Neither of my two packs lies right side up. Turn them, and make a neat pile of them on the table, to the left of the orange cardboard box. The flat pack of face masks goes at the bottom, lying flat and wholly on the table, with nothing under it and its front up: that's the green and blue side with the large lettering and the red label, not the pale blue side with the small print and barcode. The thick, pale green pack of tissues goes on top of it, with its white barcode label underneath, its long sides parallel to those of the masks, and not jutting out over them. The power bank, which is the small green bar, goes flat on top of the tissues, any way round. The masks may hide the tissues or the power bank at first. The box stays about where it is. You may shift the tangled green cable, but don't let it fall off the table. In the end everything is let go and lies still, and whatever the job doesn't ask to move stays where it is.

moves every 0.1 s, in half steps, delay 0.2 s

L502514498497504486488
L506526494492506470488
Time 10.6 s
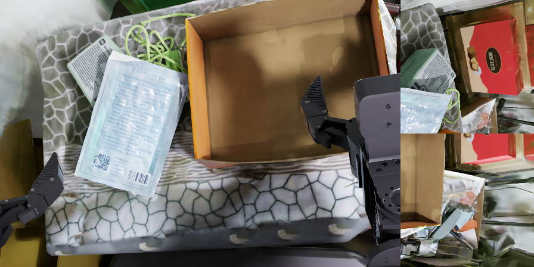C571 R509667311491557581599501510108e514616173 L390669293515556581598501481108e364599162

L496534494492506468478e457506523
L496532496492506468483e450506528
L497538492490508471477
L500536494492506468484
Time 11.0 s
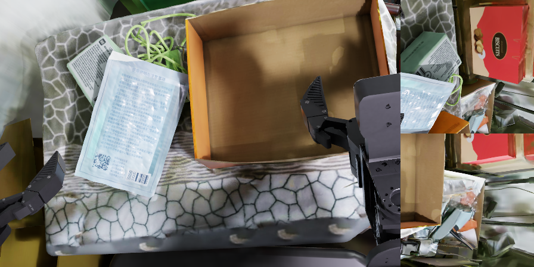C571 R509667311491557581599501510108e514616173 L392673291530555578595480477092e360600165

L498536496492506468481
L498536498492506468488e478524536
L498536498492506466487e479526538
L500538496492508466492
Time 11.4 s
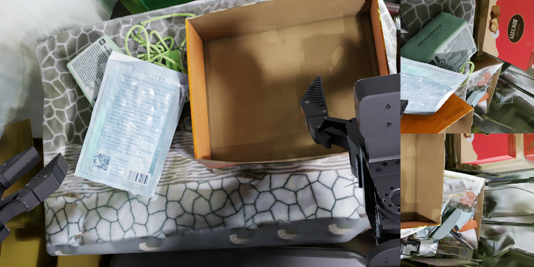C571 R509667311491557581599501510108e514616173 L393680290547551572586456475069e356604170

L500540496492508468490
L500540498490506469493
L502538496490506471490
L502532498492506474493
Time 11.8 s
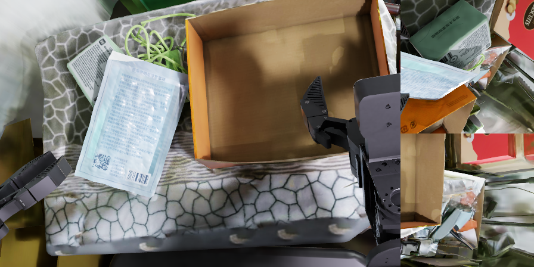C571 R509667311491557581599501510108e514616173 L393687289562541567571435473057e353609178

L500526500494504478495
L500516502497502488500
L500514500497502492494
L502512498497502488494
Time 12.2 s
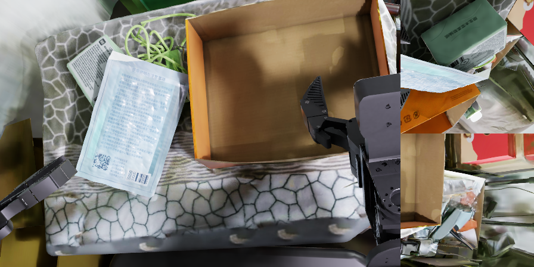C571 R509667311491557581599501510108e514616173 L393692288571533562558423474050e352615185

L500514500497502486500
L502516500495502486500
L502516500495504486500
L500510500497502492500
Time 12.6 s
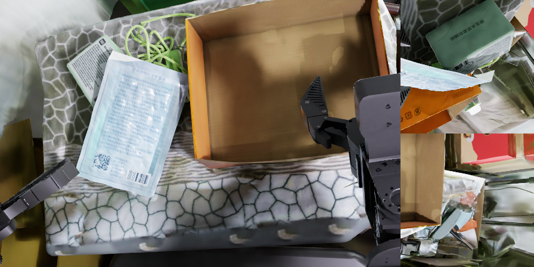C571 R509667311491557581599501510108e514616173 L394695287575527560550417475044e353617189

L498504502
hold
hold
hold
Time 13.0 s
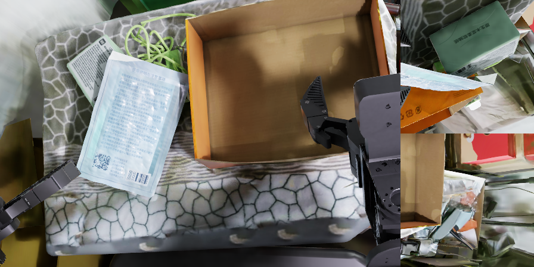C571 R509667311491557581599501510108e514616173 L394696287576526559547415476044e353619192

L523500518494498504500
L547500537486498507500
L555498538492500503500
L549504537
L527508520502500500460
L509504507500500500460
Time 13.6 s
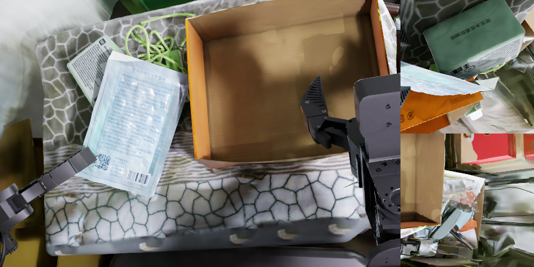C571 R509667311491557581599501510108e514616173 L401697293574532559550416482044e354620193

L500502500500500500465
L498504500498500502483
L496510496498500502487
L496510496498500502487
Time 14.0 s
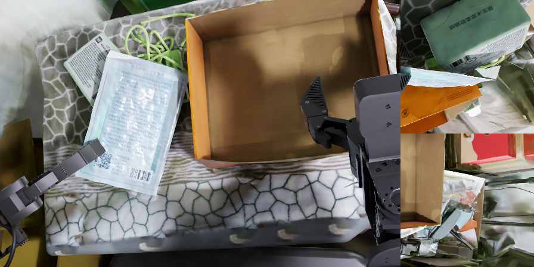C571 R509667311491557581599501510108e514616173 L404696296575530559549415480014e356621195

L494512496498500504488
L489490493
L485468491
L481454489
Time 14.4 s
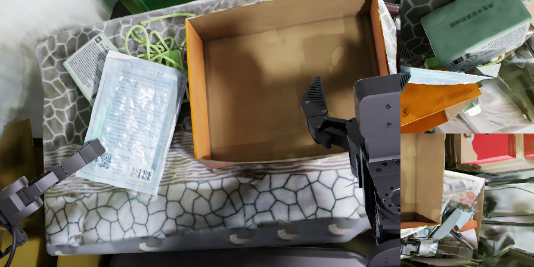C571 R509667311491557581599501510108e514616173 L404696296575530559549415480012e356621194

L483450489498500502491
L487446489500500500492
L487446491500500500493
L491468493500500500492
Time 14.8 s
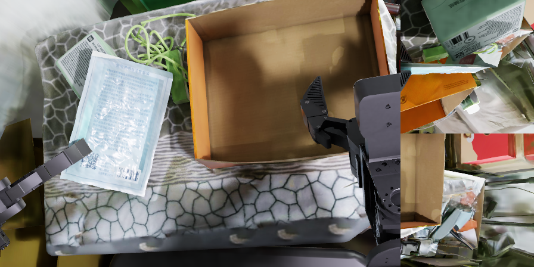C571 R509667311491557581599501510108e514616173 L402687294574531559550416481008e352616189

L496488498
hold
hold
hold
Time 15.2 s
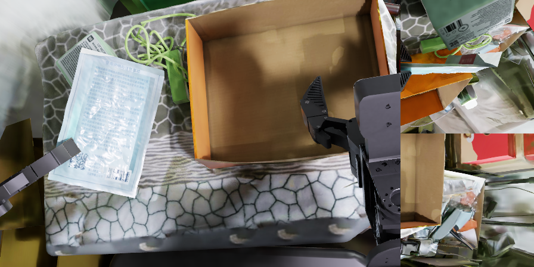C571 R509667311491557581599501510108e514616173 L400682293574531559550416482009e350613186

L498496496513508509492
L497492490523514520492
L499490486528516522492
L503490486528516522492
L501492486528516522492
L501490486528518522492
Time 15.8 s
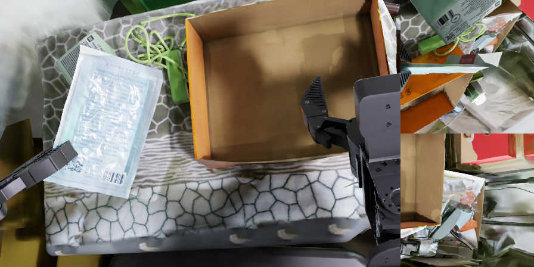C571 R509667311491557581599501510108e514616173 L400680291575532557560430461009e348612185

L499490486528518522492
L499492486528516522492
L499494484528516522492
L499494484528516522492
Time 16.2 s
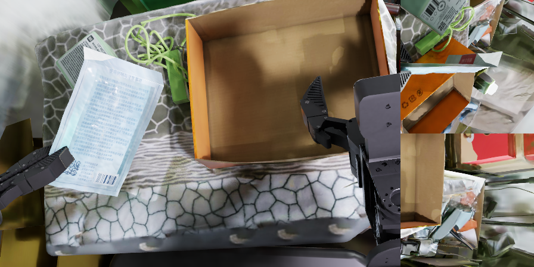C571 R509667311491557581599501510108e514616173 L399678289577533555563448443009e347610184

L497496486528516522492
L499496486528518522492
L497498484528518522492
L497498486528516522492
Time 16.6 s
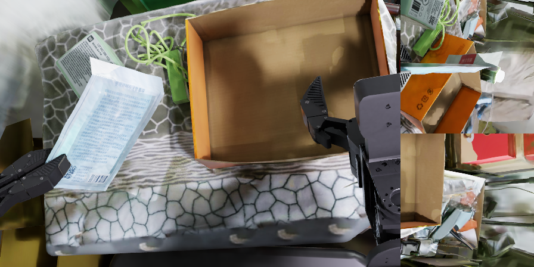C571 R509667311491557581599501510108e514616173 L399676287578535553562472427009e346609184

L497500486528516522492
L495500488528516522492
L493500488528514522492
L493500490530514522492
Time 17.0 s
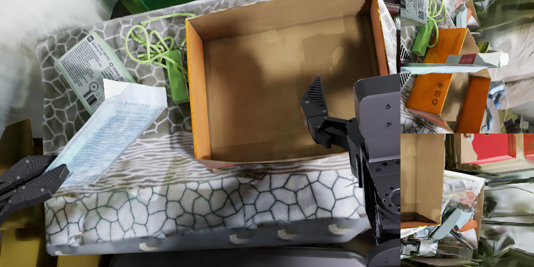C571 R509667311491557581599501510108e514616173 L399676284578537550555498416009e345609185

L493502490530516522492
L493504490528516522492
L494504494530516522492
L496506494530516522492
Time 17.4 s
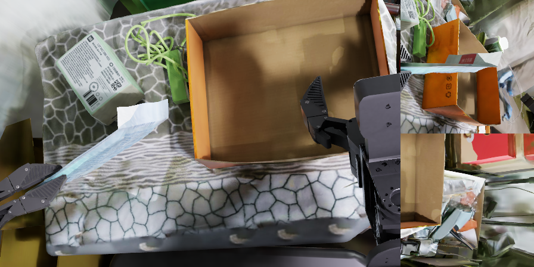C571 R509667311491557581599501510108e514616173 L399676281578539549543524413009e344609185

L494510498530514522492
L494512500530514522492
L496516502528514522492
L496518504528514522492
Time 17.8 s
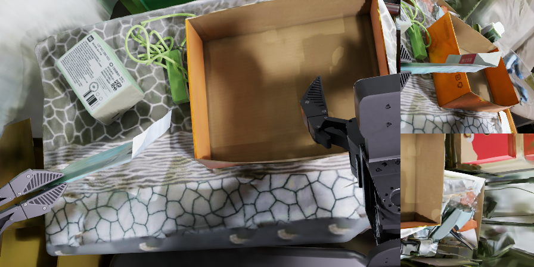C571 R509667311491557581599501510108e514616173 L398678279577541548526548416009e344610187

L496520506527514520492
L496520506527514520492
L496522506519508513492
L496522506510504505492
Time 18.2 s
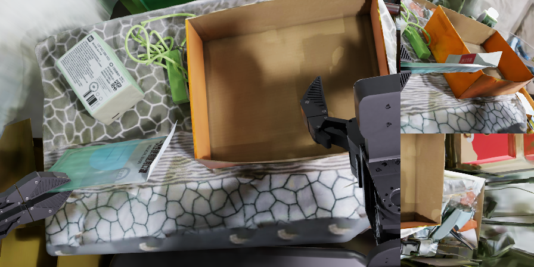C571 R509667311491557581599501510108e514616173 L398683279576544548508566426009e345612189

L498522504504502504492
L500516504
L502514502
L500514502
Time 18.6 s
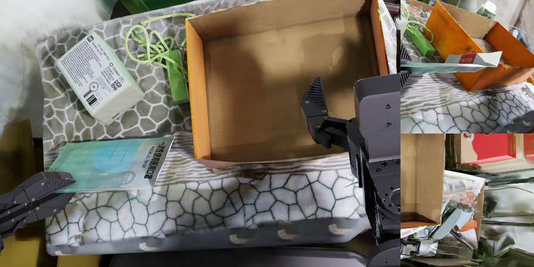C571 R509667311491557581599501510108e514616173 L398687279575545548502572430009e347614192

L502514502
L502514502
L502510500
L500504500
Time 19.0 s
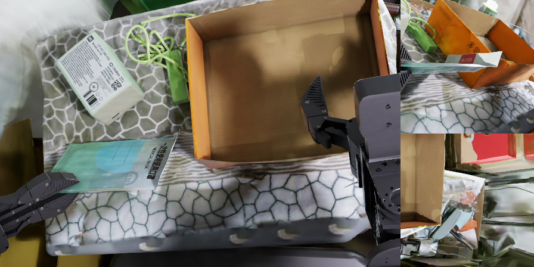C571 R509667311491557581599501510108e514616173 L398690279575545548502572430009e347615193

hold
hold
hold
L502502502500500500514
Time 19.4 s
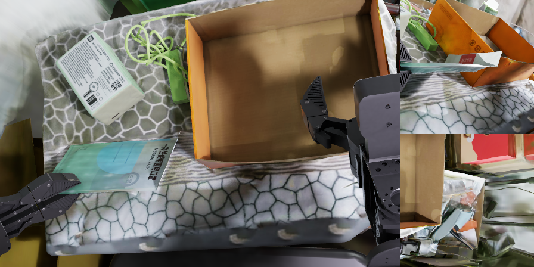C571 R509667311491557581599501510108e514616173 L398691279575545548502572430009e347616194

hold
L500506500500500500512
L500508498500500500506
L501528486500500500514
L504544476500500500512
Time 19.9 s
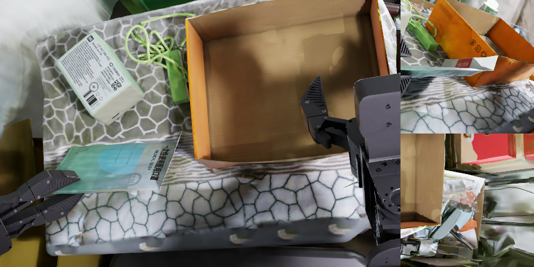C571 R509667311491557581599501510108e514616173 L398692279575545548502572430021e347616195

L504554470498500500520
L504554470500498498515
L503534462500498498511
L503516450498500500505
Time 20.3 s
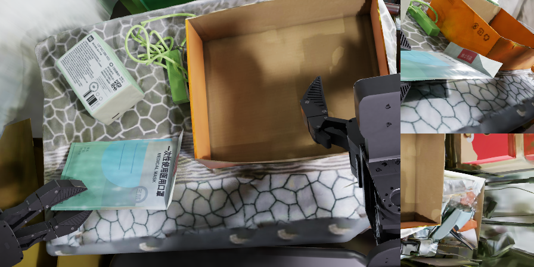C571 R509667311491557581599501510108e514616173 L398700275575545549502572431038e349618196

L502494444
L500478444
L501450450
L499430452
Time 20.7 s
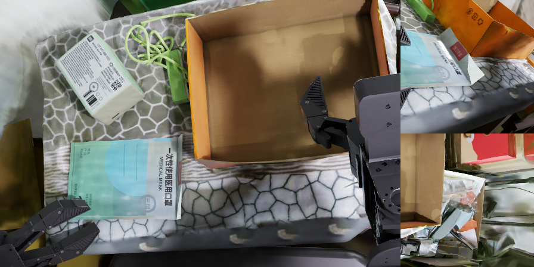C571 R509667311491557581599501510108e514616173 L399702265575544549502572431045e349616191

L503448484498486494506
L507476516495470486506
L510490531495464482511
L510492531495464482509
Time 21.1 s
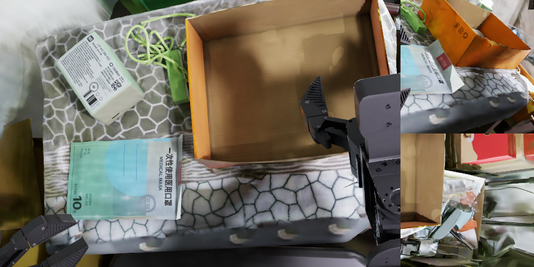C571 R509667311491557581599501510108e514616173 L400691261573542554510571431048e351609180

L510492531495464484512
L512492531495466482509
L512490531495466482512e525494478
L512492533493464482509e519490479
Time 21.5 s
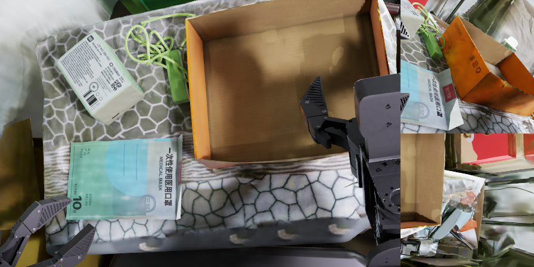C571 R509667311491557581599501510108e514616173 L401689269562535570536566435060e360611175

L518490527493466482512
L518488529495466482508
L514488533495466482512e531496484
L512490535495464482509e519494489
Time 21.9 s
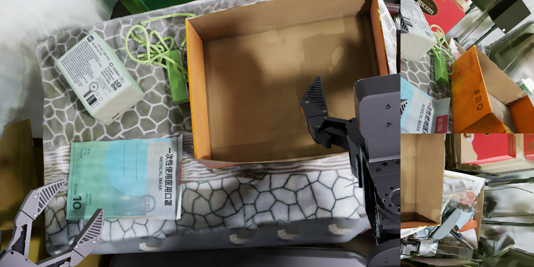C571 R509667311491557581599501510108e514616173 L403687276546532583560558445073e367610170

L518492529495466482512
L520492529495466482508
L514492533497466482508e536504498
L513492537497464482505e522506502
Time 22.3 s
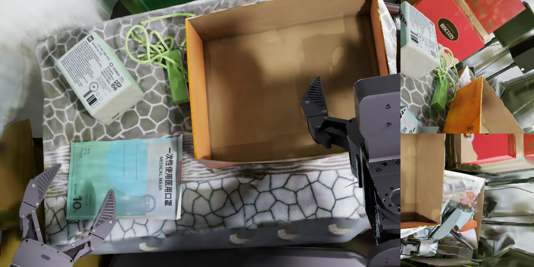C571 R509667311491557581599501510108e514616173 L405685283527530591579548461085e374610168

L519494537495468482506
L521492537497466480500
L513494539497464482506
L519496539495466482505e502522524
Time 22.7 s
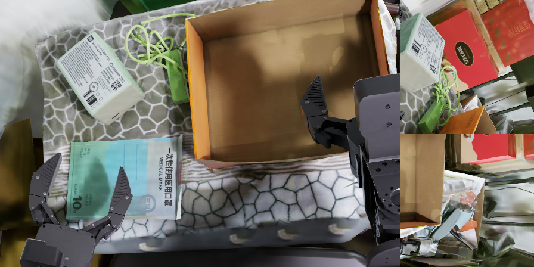C571 R509667311491557581599501510108e514616173 L407684291506531595592536482092e382611168

L521492539497468480506e500526530
L523492539497468482500
L521494539497466482506
L521494541497466480500e507536550
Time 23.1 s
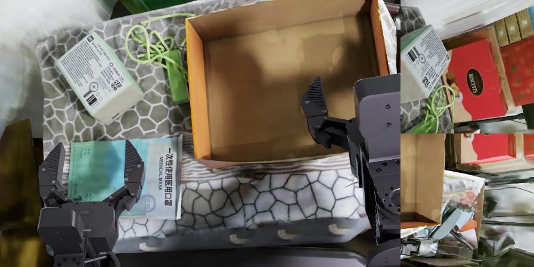C571 R509667311491557581599501510108e514616173 L408684298485535593597524506098e385616173

L519498539497468482506e502540558
L521500537497468484505
L518508531497468482500
L516512525497470484500e507532568
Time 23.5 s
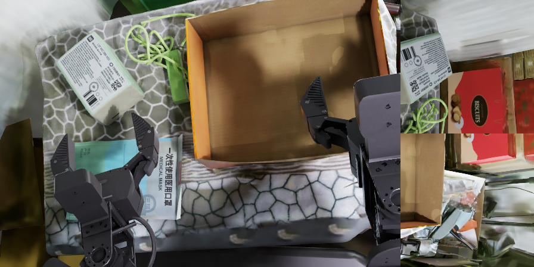C571 R509667311491557581599501510108e514616173 L410684305466541585594512531104e387622182

L509508517499482490500e494524553
L511508511502490494500
L504514502500490494500
L502518500498488494500e498512530
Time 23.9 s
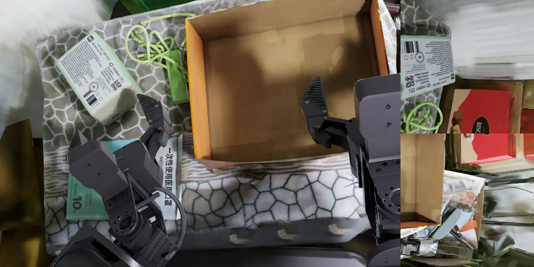C571 R509667311491557581599501510108e514616173 L411686309455546577587504549107e389628194

L500516502498488496500e490512535
L504512506500492496500
L504512502500490494500
L500510500498494496500e497506518
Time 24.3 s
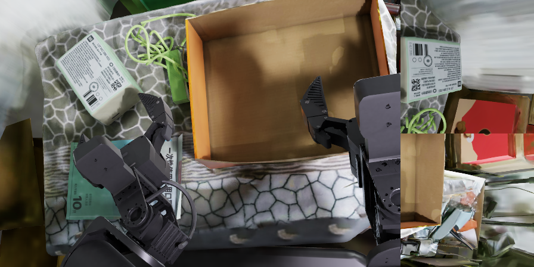C571 R509667311491557581599501510108e514616173 L411689309451549572583501555107e390629198

L500504502e489504515
hold
hold
hold
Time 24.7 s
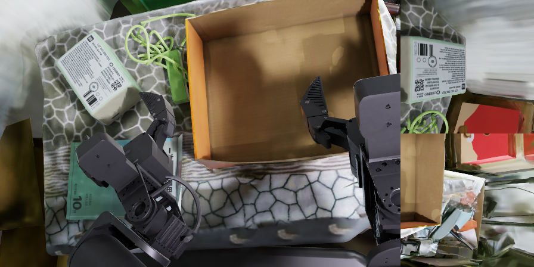C571 R509667311491557581599501510108e514616173 L412691309450550570581500558107e390630201

hold
L487514521
L475530542500498500500
L467532548
L471528544e476512560
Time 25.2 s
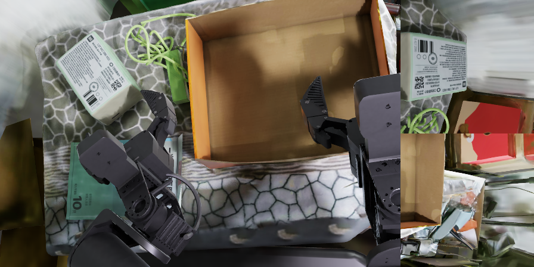C571 R509667311491557581599501510108e514616173 L411693311450551570582500558107e390631203

L473526538e468510560
L475520542
L480522535
L474524534
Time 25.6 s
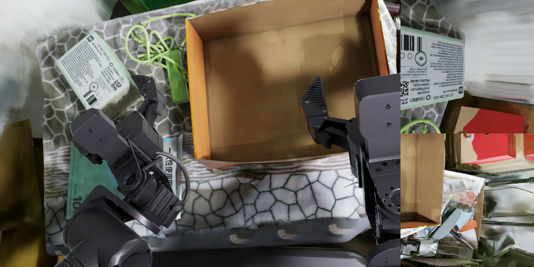C571 R509667311491557581599501510108e514616173 L405698319449551570581500559107e387633213

L481514521500500502460e484502535
L493504509500500500460e484500525
L502500504502502502460
L504500500502500500460
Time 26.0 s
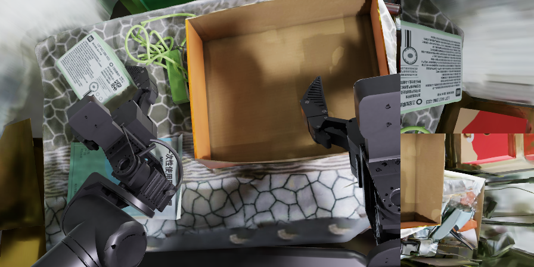C571 R509667311491557581599501510108e514616173 L401702324449550570581500559095e386633218

L502502498500500500460
L502502500500500500460
L502502500500500500460
L502482500
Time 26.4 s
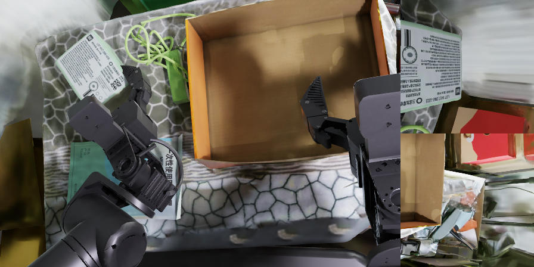C571 R509667311491557581599501510108e514616173 L401702325449550570581500559084e385633219

L500460498
L500448500
L502450498e460496499
L504470500e470498506
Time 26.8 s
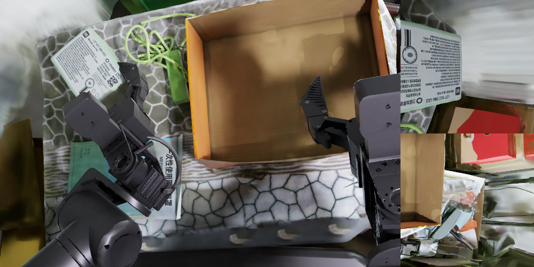C571 R509667311491557581599501510108e514616173 L401697325448550570581500559083e382633218

L504486504
L504498502
hold
hold
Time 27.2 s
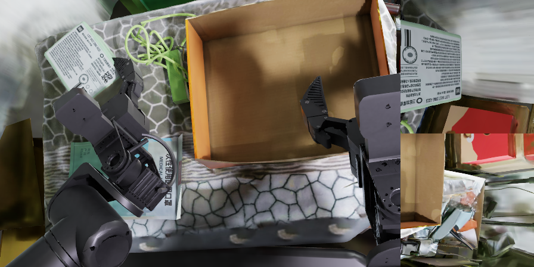C571 R509667311491557581599501510108e514616173 L401692325449550570581500559083e378633219

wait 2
L504470500497500492490
L508440497495500486490
Re536494502 L506448500499500488490
Re548492503 L512468497495500480490
L517478491488498471490
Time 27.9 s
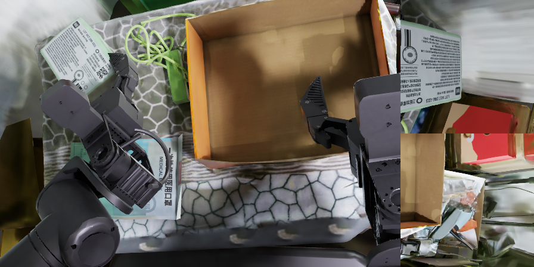C571 R509666311491557582600501510108e515616173 L403684325452554569581496559083e374632217

L520464497490498465490
Re532492504 L520468495490498465490
Re540490505 L518470493490498465490e496498478
L520472493487498463490e501498480
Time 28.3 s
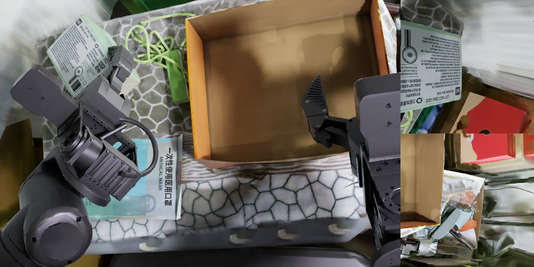C571 R509666311491557582599501510108e521615173 L407681323464568564578485560083e371631216

R484496501506484502500 L520472495487496461490
R472492504512470503500 L518470497489496463490
R472494502512466503500e561476506 L520470495490496465490
R474494502512466503500e555480512 L520472493488498465490
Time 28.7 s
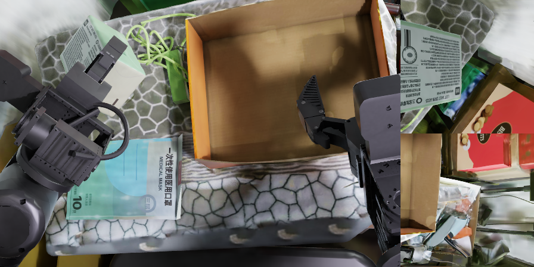C571 R505665311481553583598502521108e529613174 L413675321487582555570468564083e370631213

R472494502512466503500 L520472495487498463490
R474494502512466503500 L516472497489496463490
R472492506514466503500 L516472495490496465490e476494508
R472490508514466503500 L520474495488498465490e473494510
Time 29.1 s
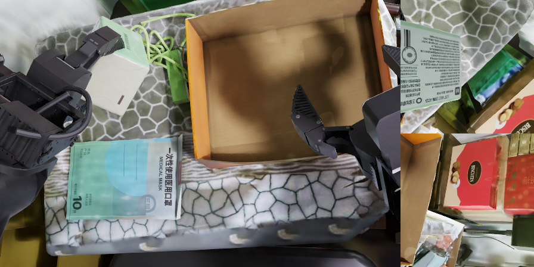C571 R499663312462545580591502542108e537610176 L418671320507588548561458568083e369631213

R470492506514466503500 L520472497488498465490
R470490508514466505500 L520472499489496463490
R470492506514466505500 L520474497489496463490
R470492508514466503500 L520478495488496465490e472492506
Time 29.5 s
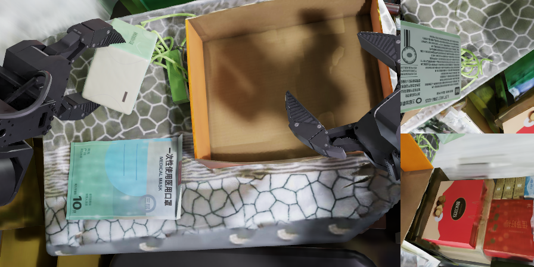C571 R492661312441536572577500563108e543610183 L423666318530587539548451573083e366630214

R470494508514466503500 L520478495488496465490e466490508
R469492510514466505500 L522478496488498465490
R469494510514466505500 L524478496487498463490
R469494512514466505500 L520480497488496465490
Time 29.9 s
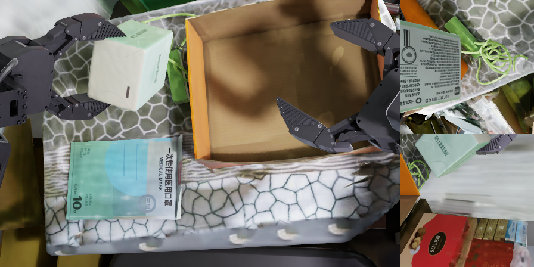C571 R485659313421525556557494582108e545614195 L430660316555578531530447579083e362629214

R469494512514468505500 L520482493488496465490e486494495
R467494512516468505500 L522482492487498463490e482494495
R467494512516466505500 L518486493488498465490
R467494514514466505500 L522486494487496463490
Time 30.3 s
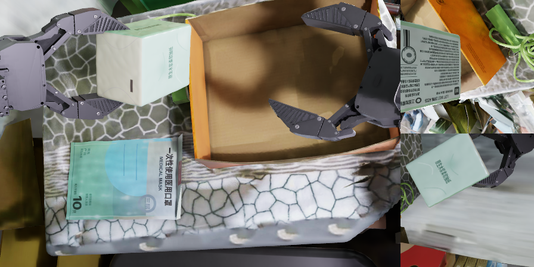C571 R479658313410519540538488592108e543618207 L435656315572565526517448584083e362629213

R467494514514466505500 L520490495485496463490
R465494514515466507500 L518494495485496463490e504500494
R467494514514468505500 L512502497488496465490e504500496
R469492516512474505500 L506512496488498471490
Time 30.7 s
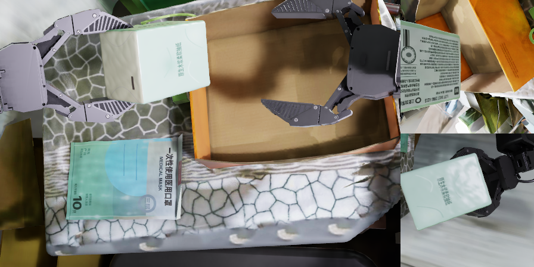C571 R472658313402512517514479597108e537621225 L440652313587545522502454589084e364629212

R477492514510480503500 L504514498491498479490
R481496511508486503500 L500514502495498484490
R487496509506488502500 L498512502495498484490
R486496507504488502500e478476560 L496514502495498486490
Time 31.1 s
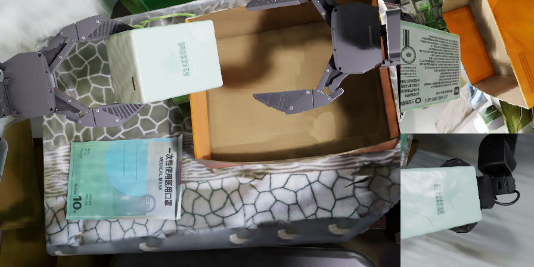C571 R467657314400509500497471596108e527620242 L442654312593529520493461592085e365629212

R486494507506488502500e471470568 L498514504495498486490
R486504501506486500500 L498512504495498486490
R486498505504490502500 L498510502497498488490e520506505
R492502503502492500500 L498506502e518504501
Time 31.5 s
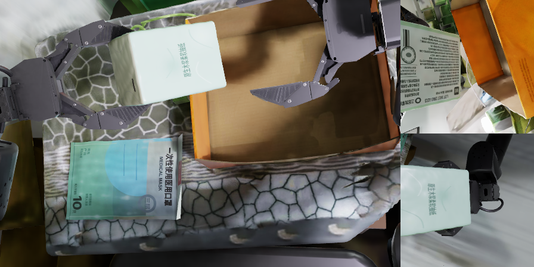C571 R465656315401507492490467594108e522617252 L442656312596521520489465593085e367630212

R498504498500494498500 L498500504
L496498504
R500504498
hold
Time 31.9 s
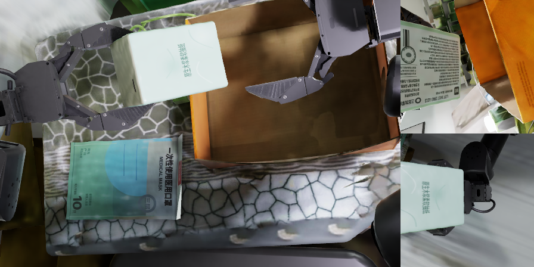C571 R464656316401507489487467593108e519614258 L442658313596517520487466593085e369631213

hold
hold
hold
hold
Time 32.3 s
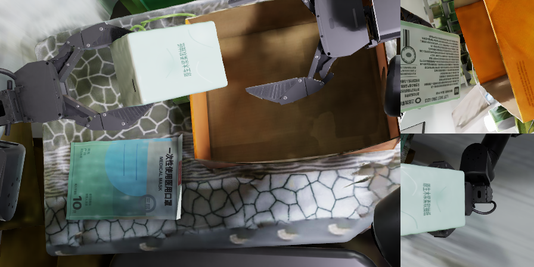C571 R464656315401508489487467593108e518613259 L442658313596517520487466593085e369631213

hold
R472506496
R445512494
R449510493500496500500
R460506497
R462502499
R460502495e517512479
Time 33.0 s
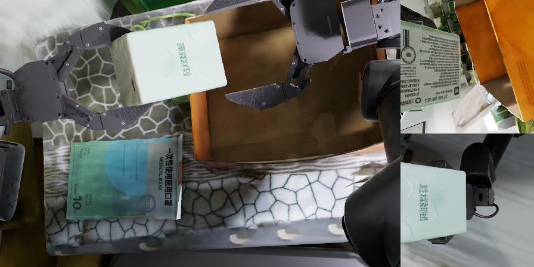C571 R456658314401508488486467593108e513613260 L442658313596517520487466593085e369631213

R478502496e525512480
R488496503e521506489
R484504495e516500495
R479502493e512500495
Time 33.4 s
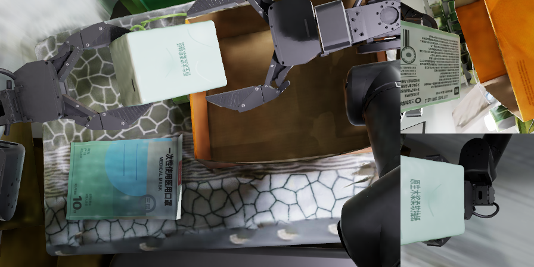C571 R450659314401507488486467593108e513615258 L442658313596517520487466593085e369631213

R485504493
R486502497
R484500497
R482500497e508500497
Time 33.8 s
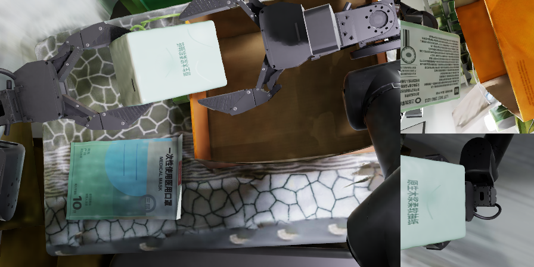C571 R447659313401508487485467593108e513615258 L442658313596517520487466593085e369631213

R490502497
R496502498500500498460e510500499
R498500500500502500460e510500497
R502502496500498500460
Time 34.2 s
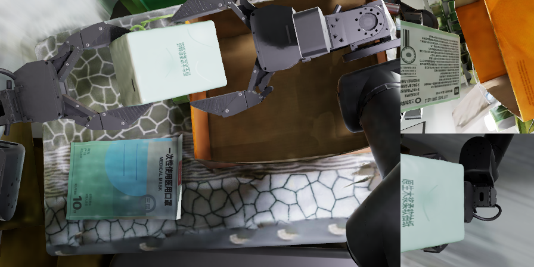C571 R444659313401508488486466593107e513615258 L442658313596517520487466593085e369631213

R500502498500498500460
R496502496500498498460e504500498
R496502496500500500460e510502495
R498500496500500500460
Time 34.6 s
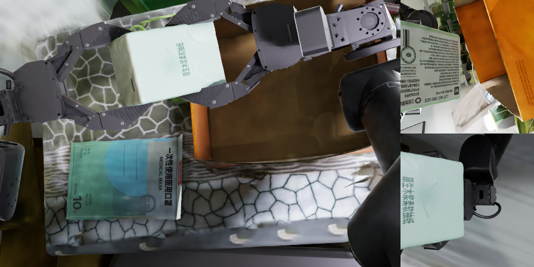C571 R444659314401508488486466593083e513615258 L442658313596517520486466593085e369631213

R496502496
R496500496
R496500496
R496502496
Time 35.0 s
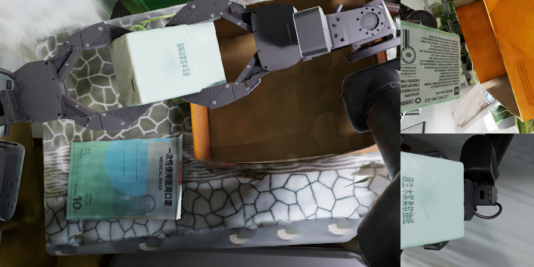C571 R444659313401508488486466593084e515615258 L442658313596517520487466593085e369631213

R496502496e490500503
R496502496
R496500496
R496500496
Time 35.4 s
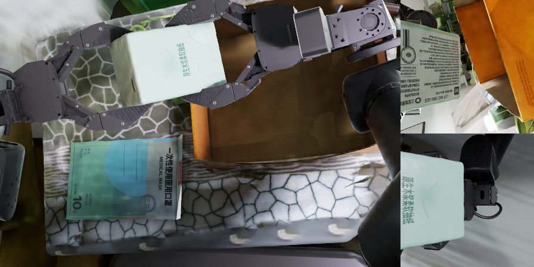C571 R444659313401508488486466593084e515615258 L442658313596517520487466593085e369631213

R496502496e492502501
R496502496e488502501
R496502496
R496502496
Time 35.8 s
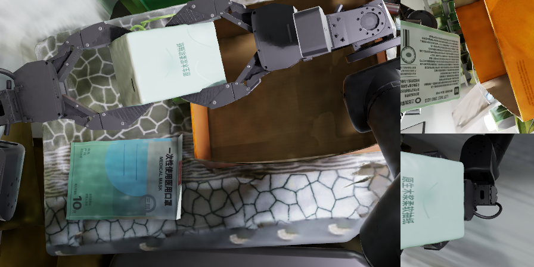C571 R444659313401508488486466593084e515615258 L442658313596517520487466593085e369631213

R496502496
R496502496 L500500500500500500523
R496500496 L500498500500500500523
R496500496 L500500500500500500521
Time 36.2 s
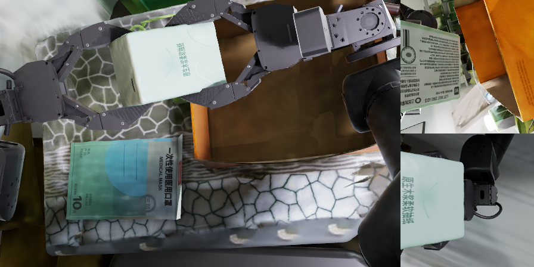C571 R444659313401508488486466593084e515615258 L442658313596517520487466593086e369631213

Re494500502 L498504498498502502511
Re492500503 L498506498
Re490500503 L498506498
Re490500503 L498506498
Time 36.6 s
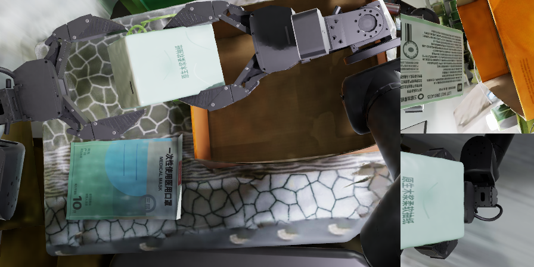C571 R444659313401508488486467593084e516615257 L442657313597516520486466593108e369631213

Re490500503 L498508496
Re490500503 L469502490502502506500
Re490500503 L439498484505504510500
Re490500503 L423498483505502510500
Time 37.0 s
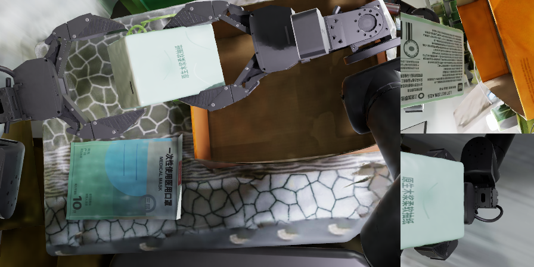C571 R444659313401508488485466593084e516615257 L442656313597516520487466593108e368630213

Re490498505 L425496485505504512500e473490486
Re490498505 L423494487505506514500e473490490
Re490500505 L437492494507502512500
R494500472495504488490e617490458 L461490509509504515479
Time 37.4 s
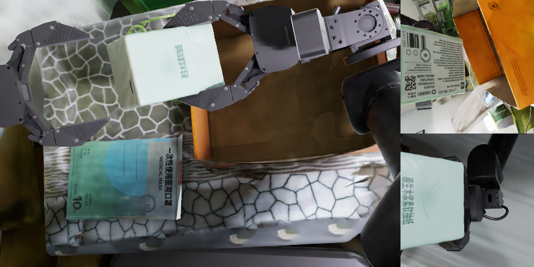C571 R444659313401508488486466593085e517615257 L428654310596521517492461592108e362628211

R490500449491508479490e682472431 L479484519511510521479
R498502438492504478490e652472439 L487486519509506515482
R491500434495502482490e609470450 L491490513507504510491
R489494431493504480490 L493492519509506517478
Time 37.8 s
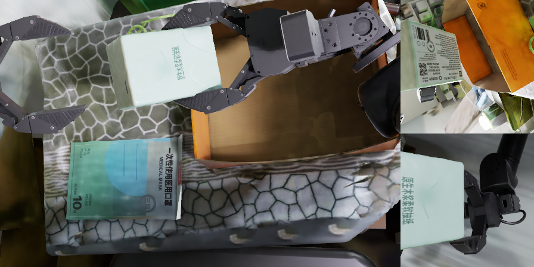C571 R443660311402515491487471595086e531613252 L422650312594530515500454589092e358627214

R485496427490506475490 L494480532516510525480
R489492431492504478490 L498478530513510519484
R481496433492506478490 L500488524513510521476
R475506432490508473490 L502498522516512527481
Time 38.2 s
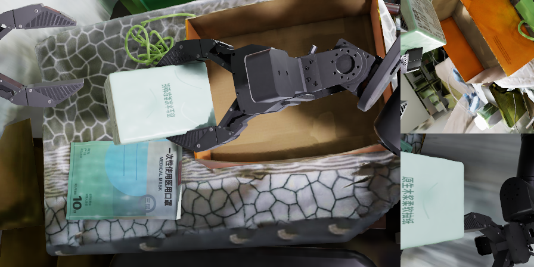C571 R441660296406532495487479597085e552604243 L421646318591540514511447584069e355626220

R476500444493504482490 L501496516513510519485
R467510460495504486490 L503506508513510519492e471484522
R458536471493506480490 L502520504514510525500e465480518
R456526469493504484490 L502518502513510521500
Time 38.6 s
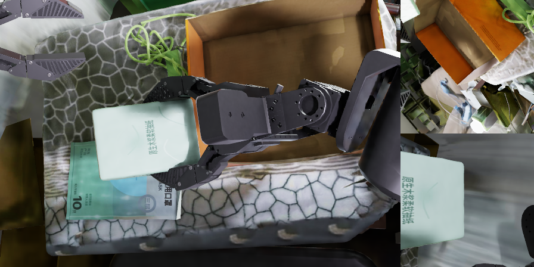C571 R437662288411545497490486598085e558600240 L422645321586549512522441578051e353625226

R451524483495504488490 L504518498511508517500
R450540495495504486490 L502526496511508519500
R439544492495502486490 L506526494513508519500e478486506
R460530497497502492490e460532505 L502518496509506513500e476484506
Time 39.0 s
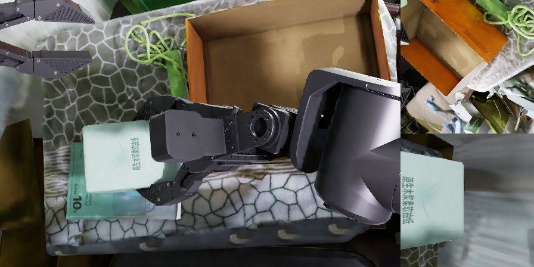C571 R429670283417556498493492599085e554603242 L423648321579560512536438570048e348622228

R460530497497504492490e458532503 L501522492507506516500
R454544499495506488490 L502526496511508517500
R439546494495504486490 L506526494511510519500
R460530497497502490490 L500520496507506516500
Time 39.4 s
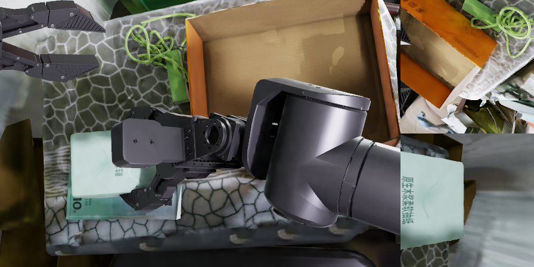C571 R421678283422562498495496600085e545609244 L424652320573567514545437563048e346620229

R462530499497502492490 L504520494509506515494e488492505
R464540502497504490490 L502526496513506519494e486490503
R460538497497504490490 L504526494511508519495
R474524498500502494490 L502518496507506514500
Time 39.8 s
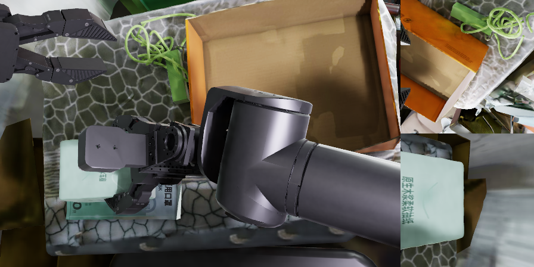C571 R411688282428569498497499600085e534615247 L426657319565574516557438554044e345620230

R486522501 L500520496509506515500
R492526503 L500526496513508519500
R494526500498502498490 L504524494511508517500
R494516496 L502518496507506512500
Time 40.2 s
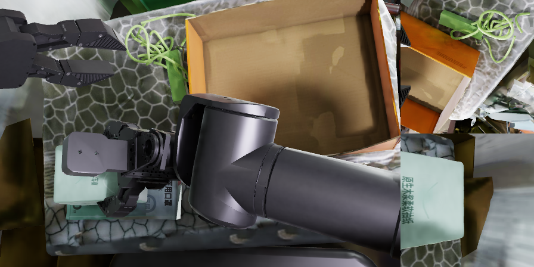C571 R408692282429571499498500600085e529617248 L427660319559579519564440548042e345619231

R496512498 L498508498502502506500
R498514500 L494504500
R498514500 L492504503
R498514500 L492506503
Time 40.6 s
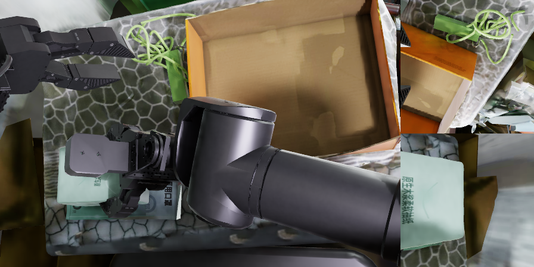C571 R407696282430571498498501600085e527618248 L428662318555581520569442543042e345620231

R498514498 L492506503
R498510498 L492506503
R496504498 L492506503
R496498498 L494504500
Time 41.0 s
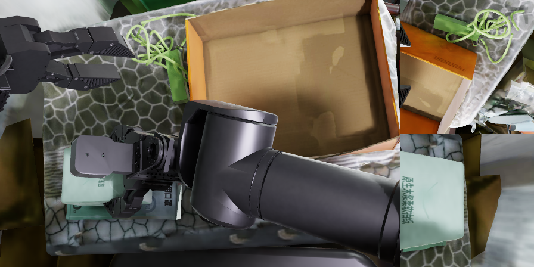C571 R408699282430572498499501600085e526618248 L428662318555581520569442543042e345620231

L496502500
hold
hold
hold
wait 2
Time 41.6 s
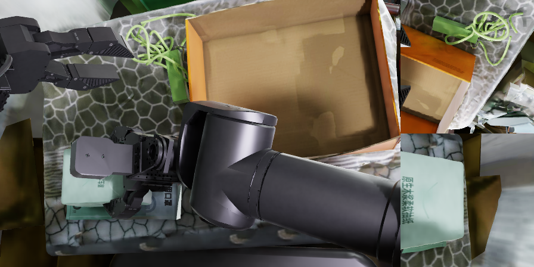C571 R407699282430571498498501600085e525618248 L428663318555581520570443543042e345620231

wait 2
R500500502502500500523
R500500502502500500523
R500500500500500500521
R502502500500500500511
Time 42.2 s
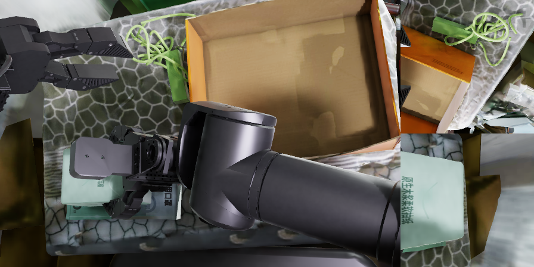C571 R407699282430571499498500600091e525618248 L427663318554581520570443543042e345620231

hold
hold
hold
hold
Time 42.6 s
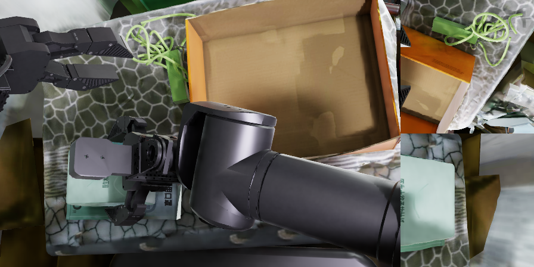C571 R407699282430571499498500600108e526618247 L427663318554582520570443543042e345620231

R520480499
R538456499
R548440505
R547438507
R528462506
R532464506500504502500 L502522496509504511500
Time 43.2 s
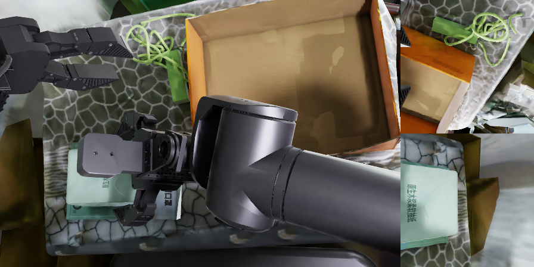C571 R414691281430571499498500600108e534615247 L427663318554582520570443543042e345620231

R544458503498506502500 L503544492515510521500
R547462507500506500500 L513540483511512515500
R547462507502508502500 L511536485509510513500
R552458504500512504500 L507540487513510517500
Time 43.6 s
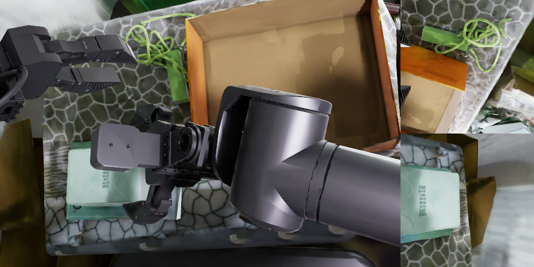C571 R422683282429571500501501600108e543611245 L427668318547585524576447537042e345620230

R560458504500514504500 L511542483513512517500
R563460506500514504500 L513542483511512517500
R565462506500516502500 L511544485513510517500
R565466508500518502500e549466453 L513544485513510517500
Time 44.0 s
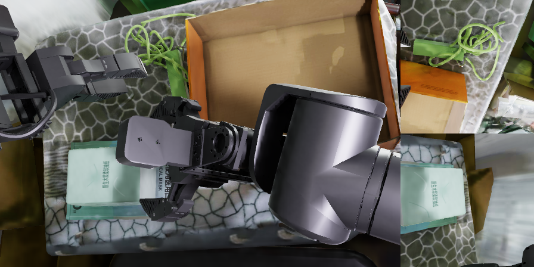C571 R433676283428569506509500600108e553605240 L427676316537588530585455527042e346621229

R567470505500518504500e548464447 L513544483509510515500
R571476505500520504500 L513544489509510513500
R567480505500520502500 L510540493509508511500
R542486501500512502500 L508526493505506508500
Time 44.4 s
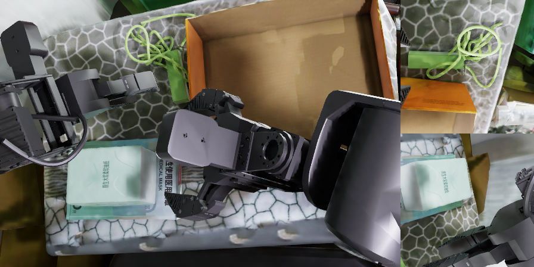C571 R446669285428567516522500598108e562598231 L428685314528589536592464517042e348622228

R532490502500510502500 L508520497502504504500
R532488502500510502500 L506520506502502504500
R534490502502510502500 L508520503
R526492502502508502500 L508514503502502502500
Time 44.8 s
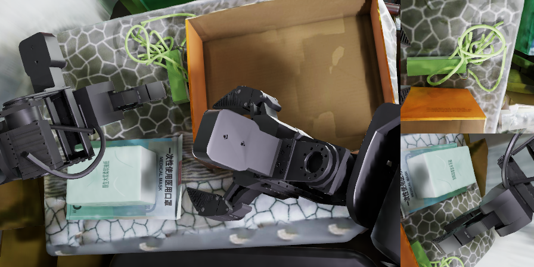C571 R455666285429566523531501595108e569591226 L429690314524589538594469513042e350623228

R520494501500506500500 L506512504
R516492503500504500500 L506510504
R514492503500504502500 L504508502502502500500
R514494501500504502500 L504508502
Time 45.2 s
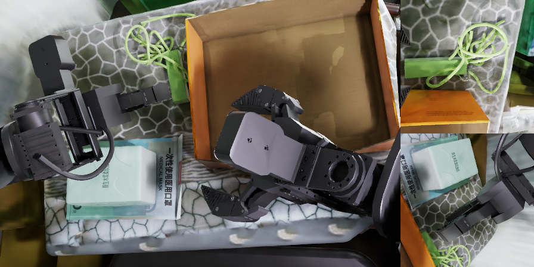C571 R460665286430566527536500593108e572585223 L429694314523589539595470512042e351624228

R516496501500504500500 L504510502
R514496503500504500500 L504510502500500502500
R506496502 L506504502
L504500500
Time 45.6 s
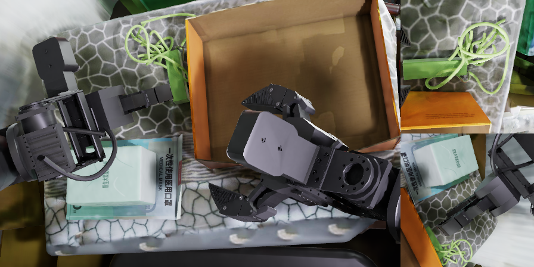C571 R463664286430565530539500592108e573583222 L429695315523589540595471511042e352624228

hold
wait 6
L509522509
L515544521500502500500
L515550521
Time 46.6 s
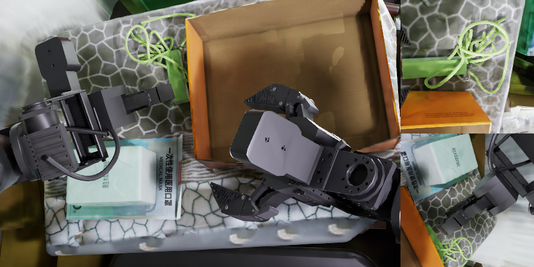C571 R463664286430565530539500592108e573582222 L430696315522589540595471511042e353625229

L511546519
L511542517
L511538517
L507522510500500500460
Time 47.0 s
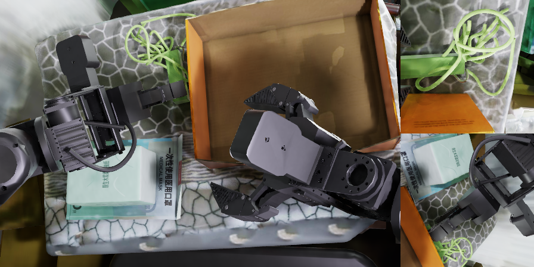C571 R463664286430565530539500592108e573582222 L433705319523589540595471510042e357626232

L502506504500500500460
L502500500500500500467
L502500500500500500472
L502500500500500500472
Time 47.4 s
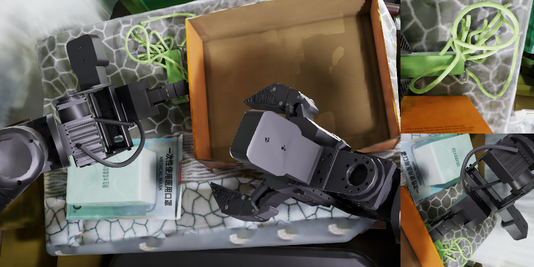C571 R463664286430565530539500592108e573582222 L434709321523589540595471510028e360627234

L502500500500500500472
L503492482492500499490
L502484464482500497490
L499480458480502497490
L497478462480500497490
L500468466484500497490
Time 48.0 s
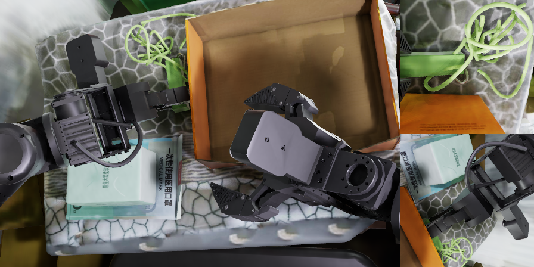C571 R463664286430565530539500592108e573582222 L434707316524592532595471512028e359627234

L498458474490500497490
L499446482e495500482
L499440486e497502480
L504460494
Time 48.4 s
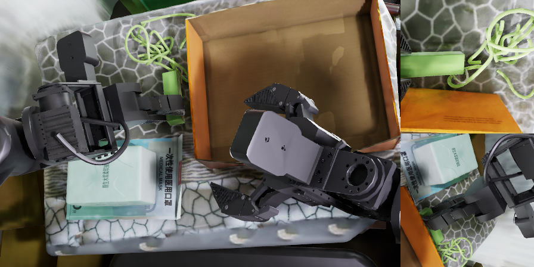C571 R463664286430565530539500592108e573582222 L434700309525594522595471515028e357626233

L502486500
hold
hold
hold
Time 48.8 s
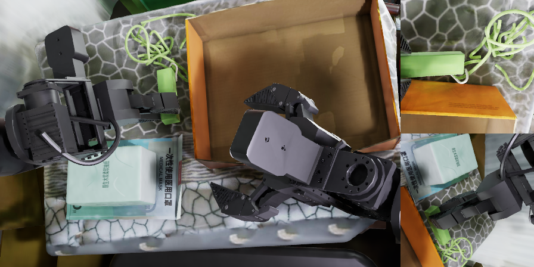C571 R463664286430565530539500592108e573582222 L434694308525594522594471515028e356626232

L496476494504516502490
L491450493506532502490
L479450491508538501490
L469462484510538501490
L462476473510538501490
L460478469508538499490
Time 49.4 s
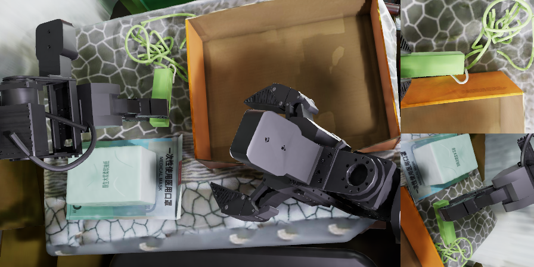C571 R463664286430565530539500592108e573582222 L432687305529594519596471493028e349621235

L458482467508538501490
L456482469508538501490
L457484465508540501490
L456488467508538501490
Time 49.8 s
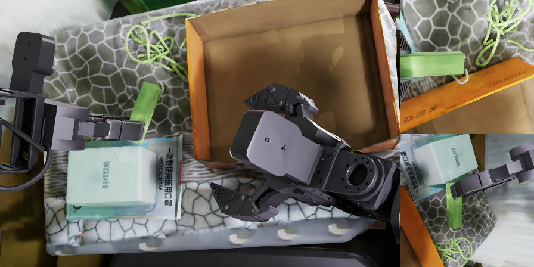C571 R463664286430565530539500592108e573582222 L424683297534593515590472466028e338613236

L457490465508538501490
L455494461508538501490
L457496459506540502490
L459500455506540502490
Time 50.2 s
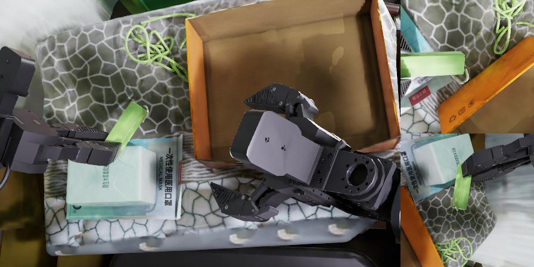C571 R463664286430565530539500592108e573582222 L415681291537592511577476441028e328602236

L463502458506536500490
L467504460504530500490
L480506469502520500490
L486510477502516500490
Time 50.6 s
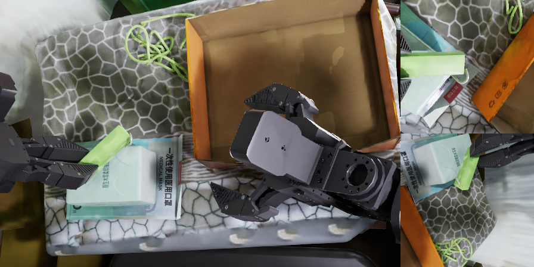C571 R463664286430565530539500592108e573582222 L406681283539592506559480421028e320590235

L487512481500514500490
L487512481500512500490
L493508488500506500490
L497510492
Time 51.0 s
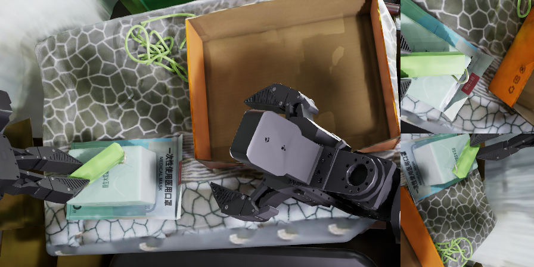C571 R463664286430565530539500592108e573582222 L403683280540592503549482415028e318585235

L500514496
L500516498
L500516496
L502516496
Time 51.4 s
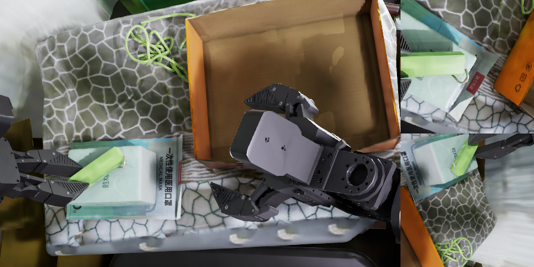C571 R463664286430565530539500592108e573582222 L402685279539592502548482414028e318585234

L502510496
L502504496
hold
hold
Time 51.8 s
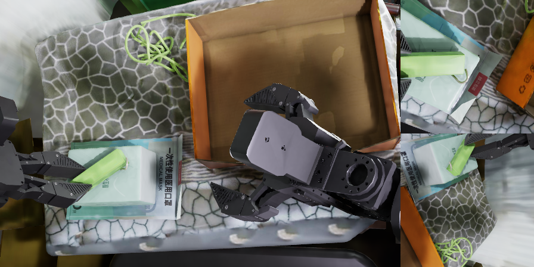C571 R463664286430565530539500592108e573582222 L402687279539592502548482414028e318587234

hold
L500502498500502500524
L500502500500502500524
L500500500500500500522
L500498502500500500510
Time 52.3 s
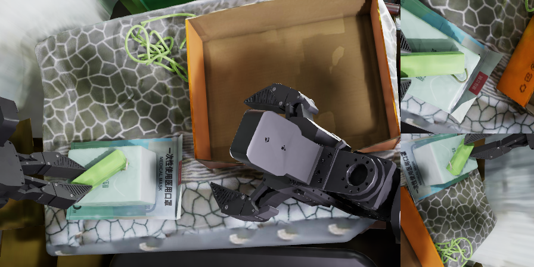C571 R463664286430565530539500592108e573582222 L402687278539592502547481414035e318587234

hold
hold
hold
hold
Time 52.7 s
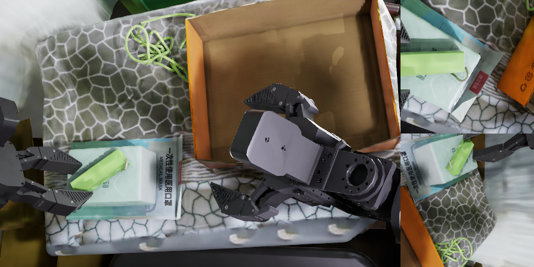C571 R463664286430565530539500592108e573582222 L402687278539592502547481414051e318585234

L496468500
L490436501
L464424508
L442428508
L420432506
L412432502
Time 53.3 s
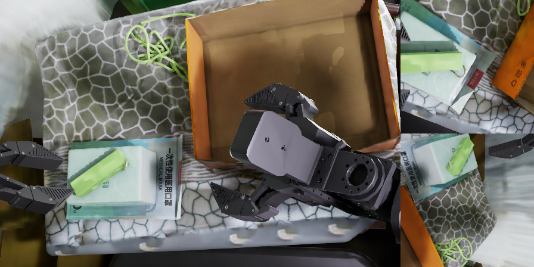C571 R463664286430565530539500592108e573582222 L398675278540592501547481414051e315572235

L426420499
L446406498
L476438502e522412492
L492482503e510468499
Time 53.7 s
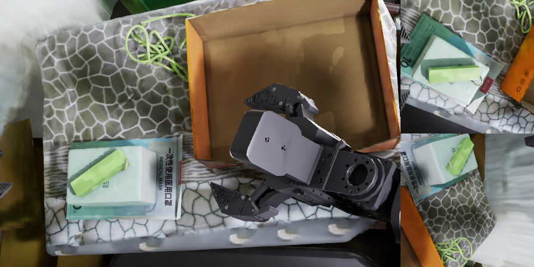C571 R463664286430565530539500592108e573582222 L383659279540592501547481414051e314542235

L502502496
hold
hold
hold
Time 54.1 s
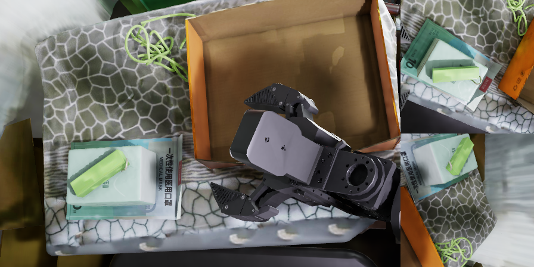C571 R463664286430565530539500592108e573582222 L381654279539592502547481414051e317533234

hold
hold
hold
hold
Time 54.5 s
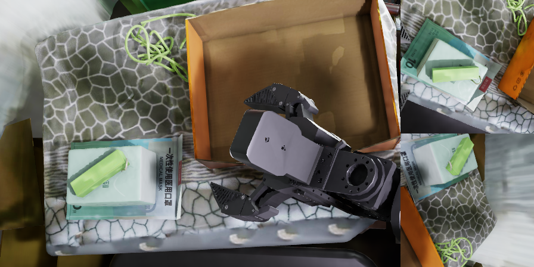C571 R463664286430565530539500592108e573582222 L381654279539592502547481414051e317533234

hold
hold
hold
hold
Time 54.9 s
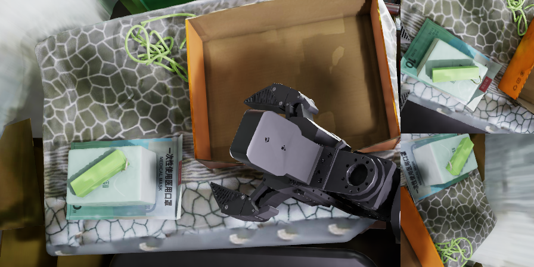C571 R463664286430565530539500592108e573582222 L381654279539592502547481414051e317533234

hold
hold
hold
hold
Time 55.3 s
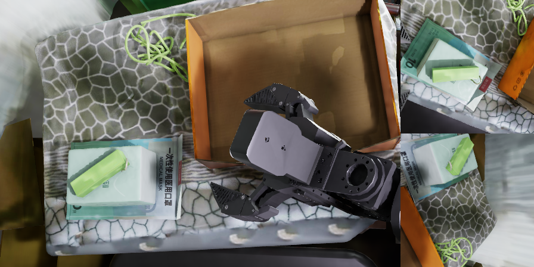C571 R463664286430565530539500592108e573582222 L381654279539592502547481414051e317533234

done
